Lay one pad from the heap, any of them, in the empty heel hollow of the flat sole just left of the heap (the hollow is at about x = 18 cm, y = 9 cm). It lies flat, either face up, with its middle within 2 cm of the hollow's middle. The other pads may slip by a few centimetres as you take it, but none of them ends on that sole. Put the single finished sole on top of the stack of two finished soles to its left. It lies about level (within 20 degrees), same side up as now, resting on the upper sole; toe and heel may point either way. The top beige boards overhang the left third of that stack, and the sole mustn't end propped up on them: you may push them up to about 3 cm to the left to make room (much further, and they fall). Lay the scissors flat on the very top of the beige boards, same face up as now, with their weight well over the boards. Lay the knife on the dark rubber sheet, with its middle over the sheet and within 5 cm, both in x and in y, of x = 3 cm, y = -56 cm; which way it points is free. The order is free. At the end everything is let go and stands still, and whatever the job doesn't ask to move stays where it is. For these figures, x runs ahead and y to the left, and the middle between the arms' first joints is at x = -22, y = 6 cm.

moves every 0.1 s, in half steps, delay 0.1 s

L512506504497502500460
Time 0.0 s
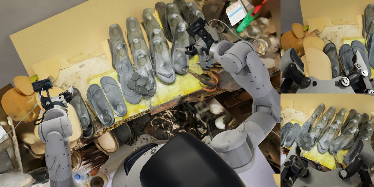C574 R552715374442557559573503569127e638727301 L414736326475558577595501531126e430744214

L523512510494504501460
L553526523490512503460
L577538531485516503460e487478528
L600548541479522504471e486472542
L603552543477524507485
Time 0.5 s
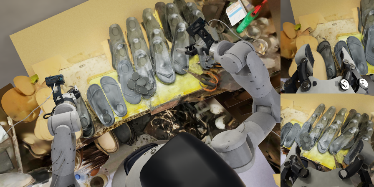C574 R552715374442557559573503569127e638727301 L426742331480564574597504522063e430743219

L609554545477524507500
L612554545477524507500
L612554545478524506500e516470572
L610554544478522506500e517462573
L603552543477522510500
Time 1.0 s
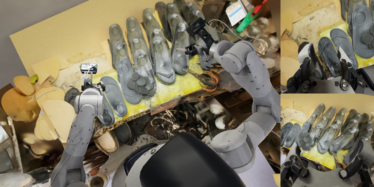C574 R552715374442557559573503569127e638727301 L454756342491578563599511500055e435738236

L607554544477524507500
L607554544478524506500
L604554542477522507500e562458577
L603552543477520507500e569448578
L595548544478520509500
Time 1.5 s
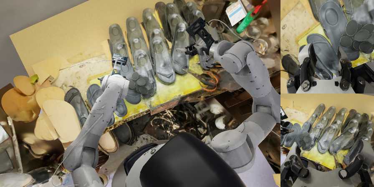C574 R552715374442557559573503569127e638727301 L481770353498588547596514477055e448730255

L579542535482518507500
L565536527485514506500
L541524519489508504500
L526514512493504502500e533466520
L507508508e509478512
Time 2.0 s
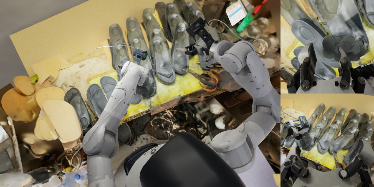C574 R552715374442557559573503569127e638727301 L499778360500594535592513463055e467722267

L492500504
L497500500
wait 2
L497506500500498500500
L496512499500496500500
L498512499
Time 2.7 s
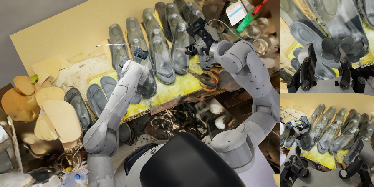C574 R552715374442557559573503569127e638727301 L499779361499594534592514463055e468719268

L500514497
L500514500501498498500e494494501
L498516499e493492502
L492512501
L497514500
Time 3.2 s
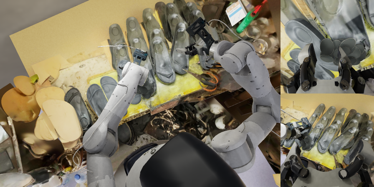C574 R552715374442557559573503569127e638727301 L499783360499594534593514465055e467719268

L498514499
L501514498
L500512500
L500510500
L501510498e499490504
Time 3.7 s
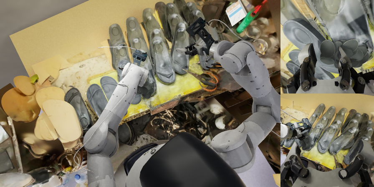C574 R552715374442557559573503569127e638727301 L499785361499594535593514465055e468719268

L500512497e499490504
L492506501
L494504501499498502460
L497504500499498502460
L497502500500500500472
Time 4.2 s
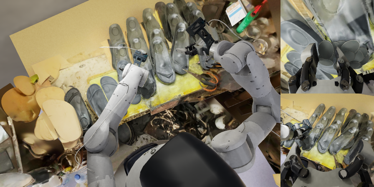C574 R552715374442557559573503569127e638727301 L499787360499594534593514465038e468718268

L496502499500500500482
L496502499500500500482
L497502500500500500482
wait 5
L498484499
L498468499
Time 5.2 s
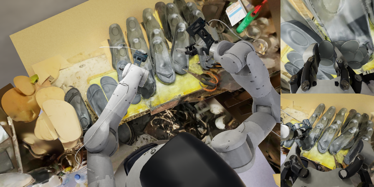C574 R552715374442557559573503569127e638727301 L499786360499594534593514465033e466719267

L484456465501488496490
L474450432502476491490
L462474398502470487490
L460494381504466485490e379520428
L457510372502462484490e388516420
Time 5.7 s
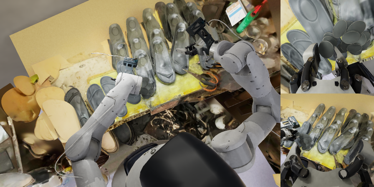C574 R552715374442557559573503569127e638727301 L490779345497594534599508486033e449722260

L452512375501462486490
L466528396500478490490
L475540421500492493490
L489538452
L496530472
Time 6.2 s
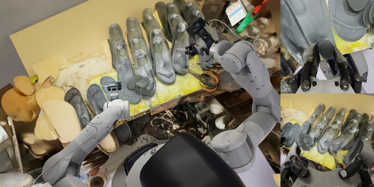C574 R552715374442557559573503569127e638727301 L479786320497594534600500509033e429727241

L503510490e494496495
L504502495e496490502
L503494502
L504494501
L504496501
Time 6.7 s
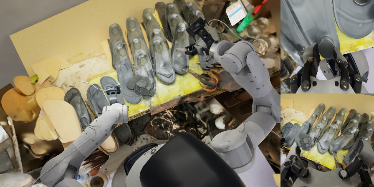C574 R552715374442557559573503569127e638727301 L478789318498594534600499509033e428728238

L504496501
L504496501
L504498501
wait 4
L501506498
L503512500500502503490
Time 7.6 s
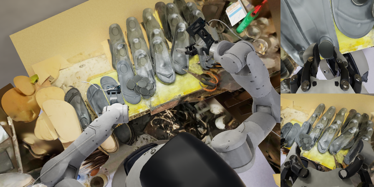C574 R552715374442557559573503569127e638727301 L479789318498594535600499509033e428728238

L503510500
L501512498
L497514500
L498514499
L498514499
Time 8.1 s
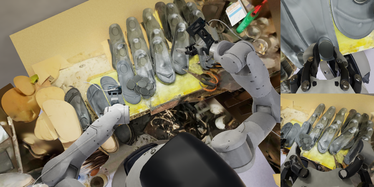C574 R552715374442557559573503569127e638727301 L479791318497594535600500508033e428729238

L500514500
L498514499
L500510500
L498508499
L498508499
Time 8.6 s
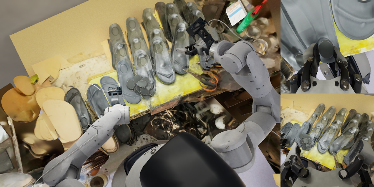C574 R552715374442557559573503569127e638727301 L479794318497594535600500508033e429730238

L498506499500500500514
L497504500500498500514
L497502500500498500511
hold
hold
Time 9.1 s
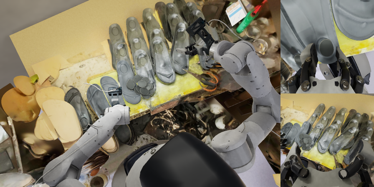C574 R552715374442557559573503569127e638727301 L479794318497594535600500509046e429730238

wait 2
L500486500
L500474500
L489452492495496496540
L477440480489492494540
L452462461478480489538
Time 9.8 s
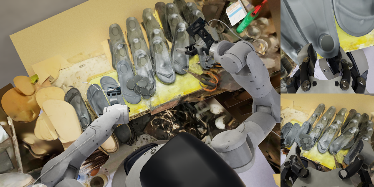C574 R552715374442557559573503569127e638727301 L478789315498595531599498511067e427728237

L438494440466470482519
L435512440468470483507
L445512453475476486500e472472474
L464508468482484491500e477466487
L469504481490490497500
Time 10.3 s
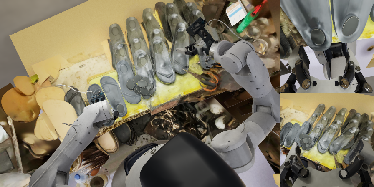C574 R552715374442557559573503569127e638727301 L466788302508599507594490533095e421723232

L489502492
L495500496
hold
hold
L500506500498496503500
L500512497496492505500
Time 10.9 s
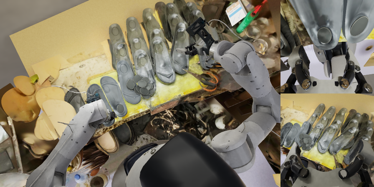C574 R552715374442557559573503569127e638727301 L463789301509600504593490537095e419720231

L500510497496494505500
L500510497e497478510
L500512500499496502500e496476512
L493512500499496504500
L496512499
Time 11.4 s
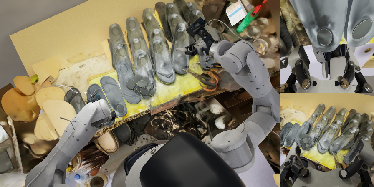C574 R552715374442557559573503569127e638727301 L463791301506600503591493541095e419718233

L498514499
L500514497
L502514497e498490506
L501514498e500488507
L496512499
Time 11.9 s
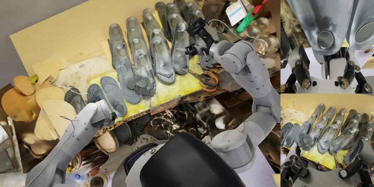C574 R552715374442557559573503569127e638727301 L463794301506600503591493542095e419718233

L498512499
L501514498
L501514498
L501510498
L501508498
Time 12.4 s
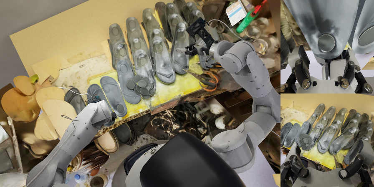C574 R552715374442557559573503569127e638727301 L463797301506600503591494542095e420718234

L501508498
L501510498e501494506
L501506498499500502464e499492504
L498502499500502503464
L499500502500502500476
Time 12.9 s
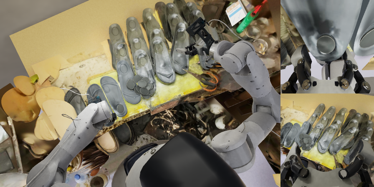C574 R552715374442557559573503569127e638727301 L463799300505600503591494542083e420718234

L500500500500500500478
L498500499500500500478
L498500499500500500478
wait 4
L500482500
L500464500
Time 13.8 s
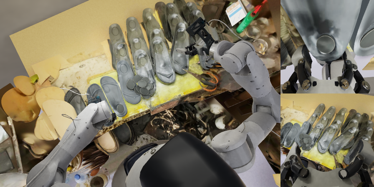C574 R552715374442557559573503569127e638727301 L463798300505600502591494542082e419717234

L489426502503504500490
L478398503504506498490
L442428504503500500490
L414472500502492501490
L426500494500490503490
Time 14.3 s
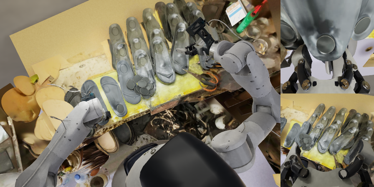C574 R552715374442557559573503569127e638727301 L456783300506600503591493540082e415708231

L454500498500492503490e488474486
L482498501e496478499
L486498502
L496500502
hold
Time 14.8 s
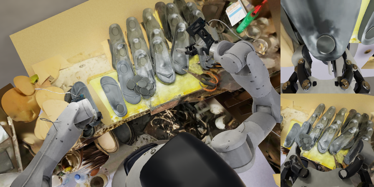C574 R552715374442557559573503569127e638727301 L447783299505600503589494544082e413705227

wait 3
L494500498
L489500494
L491500496
L492502494
L490502493
L490502493e495482494
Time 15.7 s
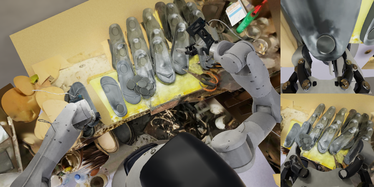C574 R552715374442557559573503569127e638727301 L445783298505600503589494544082e412704226

L492502491e496480495
L487500490500500500490
L489500492
L489502492
L489502492
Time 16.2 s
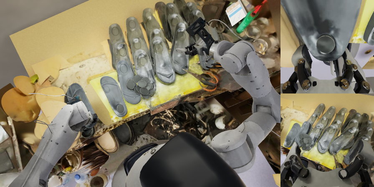C574 R552715374442557559573503569127e638727301 L442783297505600504589494544082e411702224

L490502493
L493508492
L493512492
L496512492e500492500
L496512495e500492503
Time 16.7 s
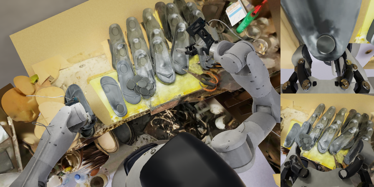C574 R552715374442557559573503569127e638727301 L441785295505600504589494544082e411702222

L497510498
L498510499
L501508498
L502506497498498499514
L501504498498498499510
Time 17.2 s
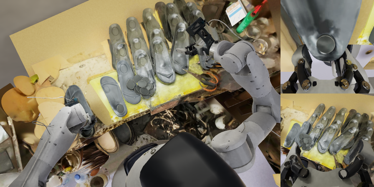C574 R552715374442557559573503569127e638727301 L440786295505600504589494545083e411701223

L501502498498500499508
hold
hold
hold
L503486500
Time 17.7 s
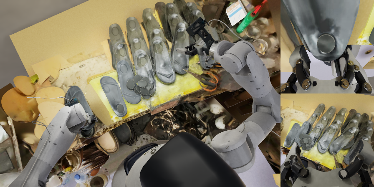C574 R552715374442557559573503569127e638727301 L440786295505600503589494545091e411701223

L503470500
L500430503
L498398503
L462390494512500507500
L429402478520498510500
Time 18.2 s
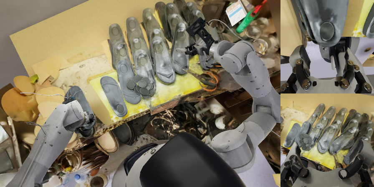C574 R552715374442557559573503569127e638727301 L439772294505600503589494545091e410695219

L399430461523496513500
L387450454525498517500
L380462446527498518500
L383462446526498515500
L383462446526496515500
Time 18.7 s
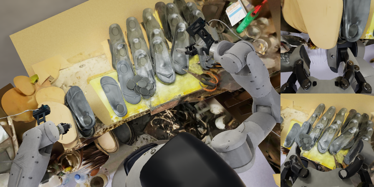C574 R552715374442557559573503569127e638727301 L412758284492597524589496545091e408689192

L382460448525496517500
L384462447525496517500
L383462449526496515500
L397468454520496513500
L413474459517494511500
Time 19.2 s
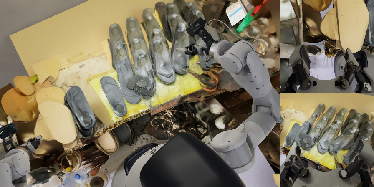C574 R552715374442557559573503569127e638727301 L383749271479587545589498545091e415689168

L444482475512496507500
L462490481506498505500
L484496491
L494500495
hold
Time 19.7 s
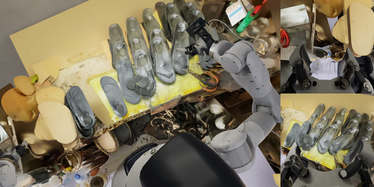C574 R552715374442557559573503569127e638726301 L373745266474582551589499547091e419689162

hold
R500504503e500498500
R503516510495500496500e502496501
R507534518490500493500e502490504
R512550527486500492500e502486504
R520566533483500489500e505482504
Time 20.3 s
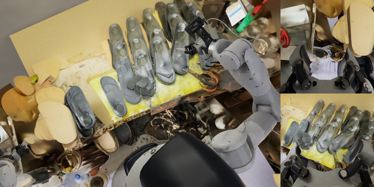C574 R553719376444561556573504569127e639725301 L372745266474582551588499547091e419689162

R531582539481502485500e505478504
R545594544479506484500e508474503
R562606544475508483500e509472502
R581612542473510482500e508472499
R599616538475514481500e510472497
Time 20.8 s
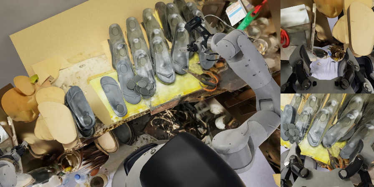C574 R564742386454577544575507565127e640719302 L372745266474582551588499547091e419689162

R619616532475518481500e512472494
R634612522475518481500e512472491
R649604513476520482500e513474490
R657594501478524483500e512476487
R662584492481524483500e514478485
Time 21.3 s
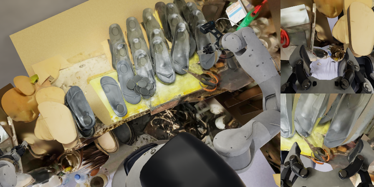C574 R595770391474591531585507552127e643713300 L372745266474582551588499547091e419689162

R656572483484522485500e514482485
R645560477485522486500e511484486
R631548474487520488500e510488487
R607538471489516492500e508490489
R582526475492512494500e507492490
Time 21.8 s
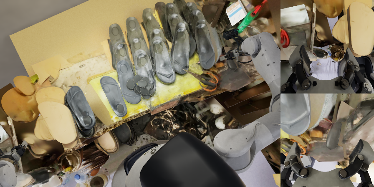C574 R631785387490597522594502535127e646709297 L372745266474582551588499547091e419689162

R551516483496506495500e505496494
R520506493e502500497
hold
hold
hold
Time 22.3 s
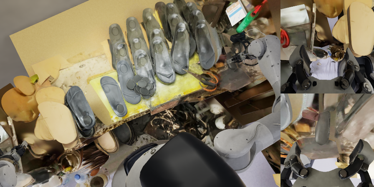C574 R639788384493598520595500531127e647707296 L372745266474582551588499547091e419689162

hold
R498504499500504500460
R495508496500506500460
R494510495499504502460
R492512494497504500473
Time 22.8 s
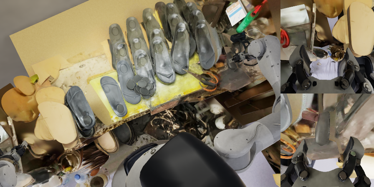C574 R639788384493598520596500529089e647707295 L372745266474582551588499547091e419689162

R492512494498504499485
R490514493500504500495
R490514493500504500500
R494512491498506499500
R490512493
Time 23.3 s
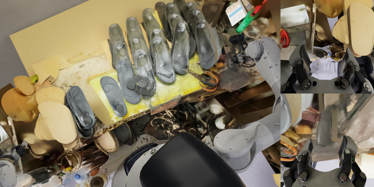C574 R638791383495598520597500525069e647707295 L372745266474582551588499547091e419689162

R492512494499504502500
R493514492499506502500
R493514492
R493514492498504499500
R494514495
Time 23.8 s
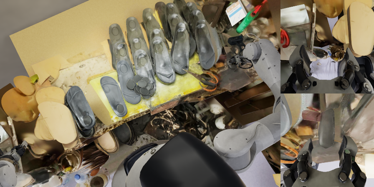C574 R636793382495598520598501521069e647707295 L372745266474582551588499547091e419689162

R495514496
R495516496
R497518498
R500516497
R500516497
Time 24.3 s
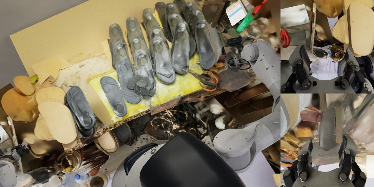C574 R635796381495598520598500520069e647708296 L372745266474582551588499547091e419689162

R498516499
R497516498
R500512497
R500510497
R498510499
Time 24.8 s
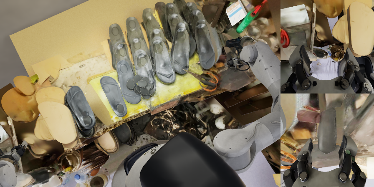C574 R636799381496598520598500520069e646709296 L372745266474582551588499547091e419689162

R498512499
R498510499
R500510497
R498506499500500500462
R500504497500500500462
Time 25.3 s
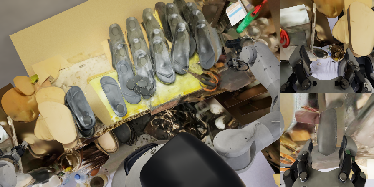C574 R636801381496598520598500520063e646709296 L372745266474582551588499547091e419689162

R498504499500500500474
R497504498500500500482
R497504498500500500482
R500500500500500500482
hold
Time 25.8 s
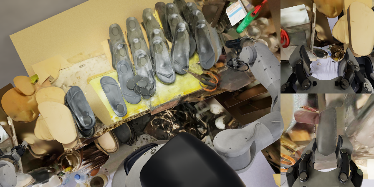C574 R636801381496598521598500519049e646708296 L372745266474582551588499547091e419689162

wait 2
R500486500
R500472500
R501446478507506500490
R504426458512510501490
R515454414517516501490
R514490385523522503490
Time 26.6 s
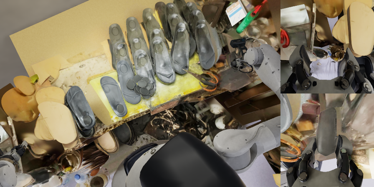C574 R636790376496596528599501513049e650699288 L372745266474582551588499547091e419689162

R515520378513516500490
R509526399507510500490
R503522440504504501490
R502520464
R498510489
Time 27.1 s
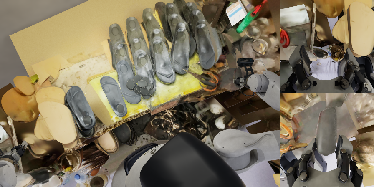C574 R640794354499593538600500502049e653684272 L372745266474582551588499547091e419689162

hold
hold
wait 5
R502504501
R502510501498502499490
R502512501
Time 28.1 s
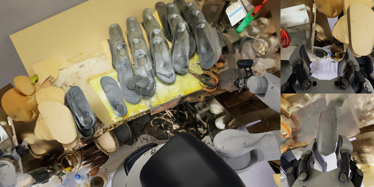C574 R639795353499592538600500502049e653684272 L372745266474582551588499547091e419689162

R501512498
R502514497
R501516498
R503514500
R504512498
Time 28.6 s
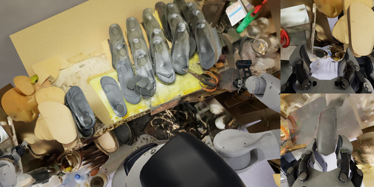C574 R639797354499593538600500502049e653685273 L372745266474582551588499547091e419689162

R504510498
R502510497
R502506497500500500522
R502504497500500500522
R501502498498500499517
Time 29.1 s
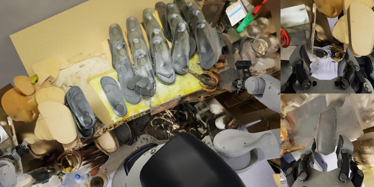C574 R639799354499592538600500502060e653686274 L372745266474582551588499547091e419689162

hold
hold
hold
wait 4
R501484498
R501468498
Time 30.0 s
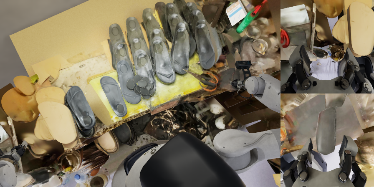C574 R640799353500593537600500502070e653685274 L372745266474582551588499547091e419689162

R488444503503492502540
R470430507506482505540
R443454509515462507540
R423486509520444507525
R412508501517438511513
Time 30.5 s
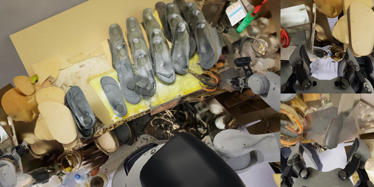C574 R632788355489590543597501522118e653681269 L372745266474582551588499547091e419689162

R413510502517440511500
R416514501518440509500
R418512503518440509500
R418512503517440508500
R416512504517440508500
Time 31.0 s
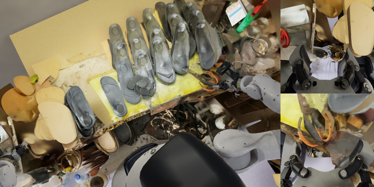C574 R610790356457580542569499572126e653685273 L372745266474582551588499547091e419689162

R429510504514450508500
R442506506512460507500
R462502507509474504500
R474498505506484505500
R488498503503492502500
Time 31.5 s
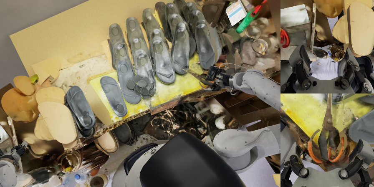C574 R595792356440574531538493592126e653693281 L372745266474582551588499547091e419689162

R495498504
R498496503
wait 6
R500506500
R497510500
R497512500
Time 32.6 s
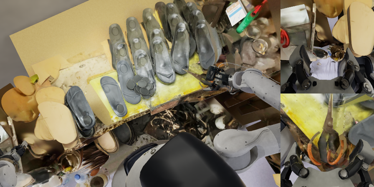C574 R594792357438573530536492593126e653694282 L372745266474582551588499547091e419689162

R499512502
R500514500
R500516500
R501518498
R501516498
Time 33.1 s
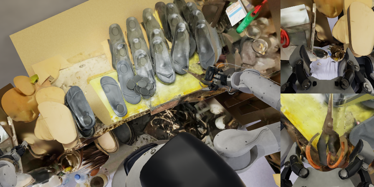C574 R593795358438572530536492593126e652696283 L372745266474582551588499547091e419689162

R502516497
R502516497
R502518497
R502518497
R502516497
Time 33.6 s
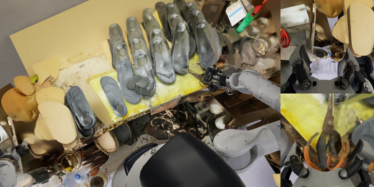C574 R593798358438572530536492593126e652697285 L372745266474582551588499547091e419689162

R504514498
R502512497
R502510497
R502510497
R503510500
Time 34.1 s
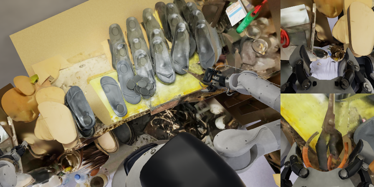C574 R593800358438572530536492593126e652698286 L372745266474582551588499547091e419689162

R502508497500502500472
R502506497500502500472
R500500500500500500481
R500500500500500500481
R500500500500500500481
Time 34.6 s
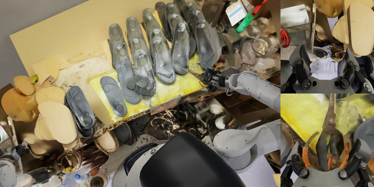C574 R593800358438572531536491593118e652698285 L372745266474582551588499547091e419689162

hold
R500486500
R501470498
R490432500
R479402501
R435398496
R402412491502498504490
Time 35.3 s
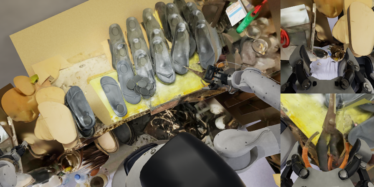C574 R591787357439574530537492593118e653693281 L372745266474582551588499547091e419689162

R373432479501494506490
R372444480502494504490
R364452474502494504490
R365456473502496504490
R365462465499494504490
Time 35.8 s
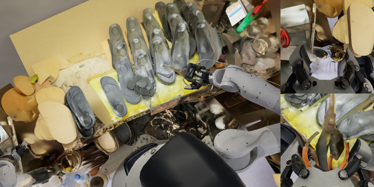C574 R561774352438573529536493593118e652697284 L372745266474582551588499547091e419689162

R365466463501494506490
R363472459502496504490
R365478453499496504490
R367482447499494504490
R369486448502494504490
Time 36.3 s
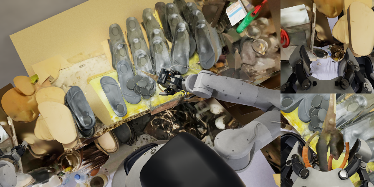C574 R529768343437572527534494594118e642713300 L372745266474582551588499547091e419689162

R368488445501496506490
R370490444499496504490
R371492445
R373492446498496503490
R373494446
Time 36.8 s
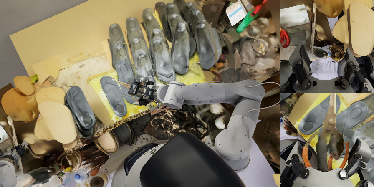C574 R497767330435571526532494595118e615731317 L372745266474582551588499547091e419689162

R373494449
R373494449500496503490
R376494448
R376496451
R375496450499498502490
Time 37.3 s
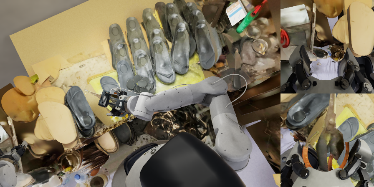C574 R465766316433570524530496595118e581736321 L372745266474582551588499547091e419689162

R375496450
R375496453500498503490
R375494453
R375496453
R378504455
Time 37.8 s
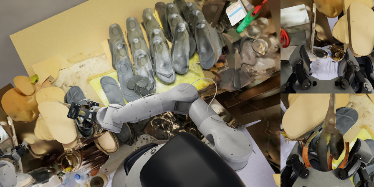C574 R433765303432570522528497596118e550734312 L372745266474582551588499547091e419689162

R381514458500498500490
R401526468
R421532475
R448526486
R470520490
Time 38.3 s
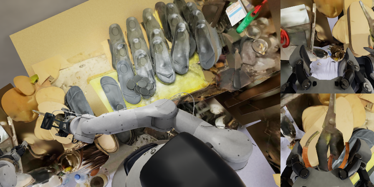C574 R408769294431569521526496596118e529729295 L372745266474582551588499547091e419689162

R487510498
R496504499
hold
R498498496
R498498496
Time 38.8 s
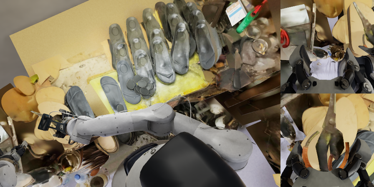C574 R405771294432570522527497596118e526728290 L372745266474582551588499547091e419689162

R498498496
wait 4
R500506497
R501510496
R501512496499502502490
R501514498
R503516500
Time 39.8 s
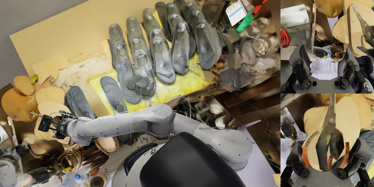C574 R405772292431569521528498596118e526729290 L372745266474582551588499547091e419689162

R502516501
R502516504
R502516504
R500516503
R502514504
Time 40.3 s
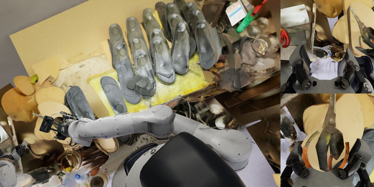C574 R405775292431569521528498596118e527731289 L372745266474582551588499547091e419689162

R500512503e499494504
R500510503e499492504
R503508510
R501504508503500500514
R501502506503500500509
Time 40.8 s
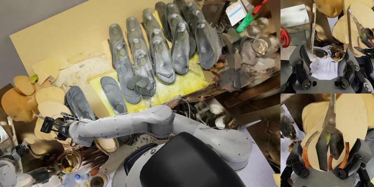C574 R405777291431569521527498596119e526731289 L372745266474582551588499547091e419689162

R501502506501500498507
R502502504
R504502505
R502502504
hold
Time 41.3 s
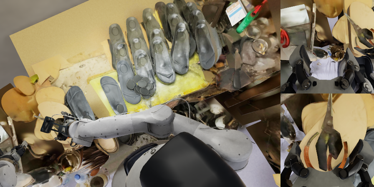C574 R405777292431569521527498596126e526730289 L372745266474582551588499547091e419689162

hold
hold
R500488500
R500476500
R508444499
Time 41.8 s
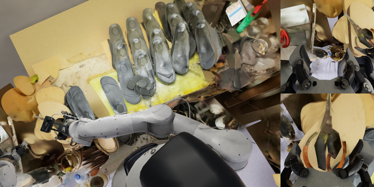C574 R405776292431570522527497596126e527730291 L372745266474582551588499547091e419689162

R518420499
R547416498
R576428495
R576444495
R562454494
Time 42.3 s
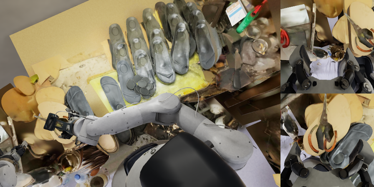C574 R417761292432570522528498596126e533727302 L372745266474582551588499547091e419689162

R541468496
R526478499
R511488498
R503494500
hold
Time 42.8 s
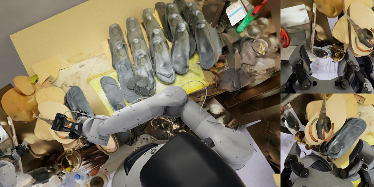C574 R425755291431570521527498596126e539726309 L372745266474582551588499547091e419689162

hold
hold
hold
hold
hold
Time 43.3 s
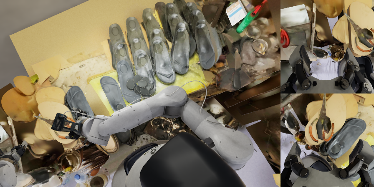C574 R425755291431569521527498596126e539726309 L372745266474582551588499547091e419689162

hold
hold
hold
hold
hold
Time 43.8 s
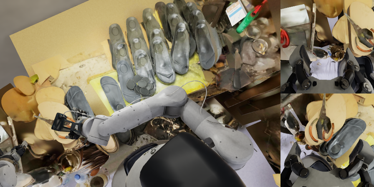C574 R425755291431569521527498596126e539726309 L372745266474582551588499547091e419689162

hold
hold
hold
hold
hold
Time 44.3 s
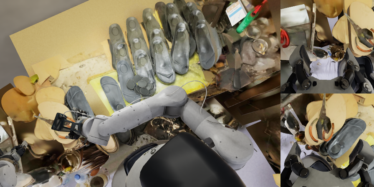C574 R425755291431569521527498596126e539726309 L372745266474582551588499547091e419689162

done
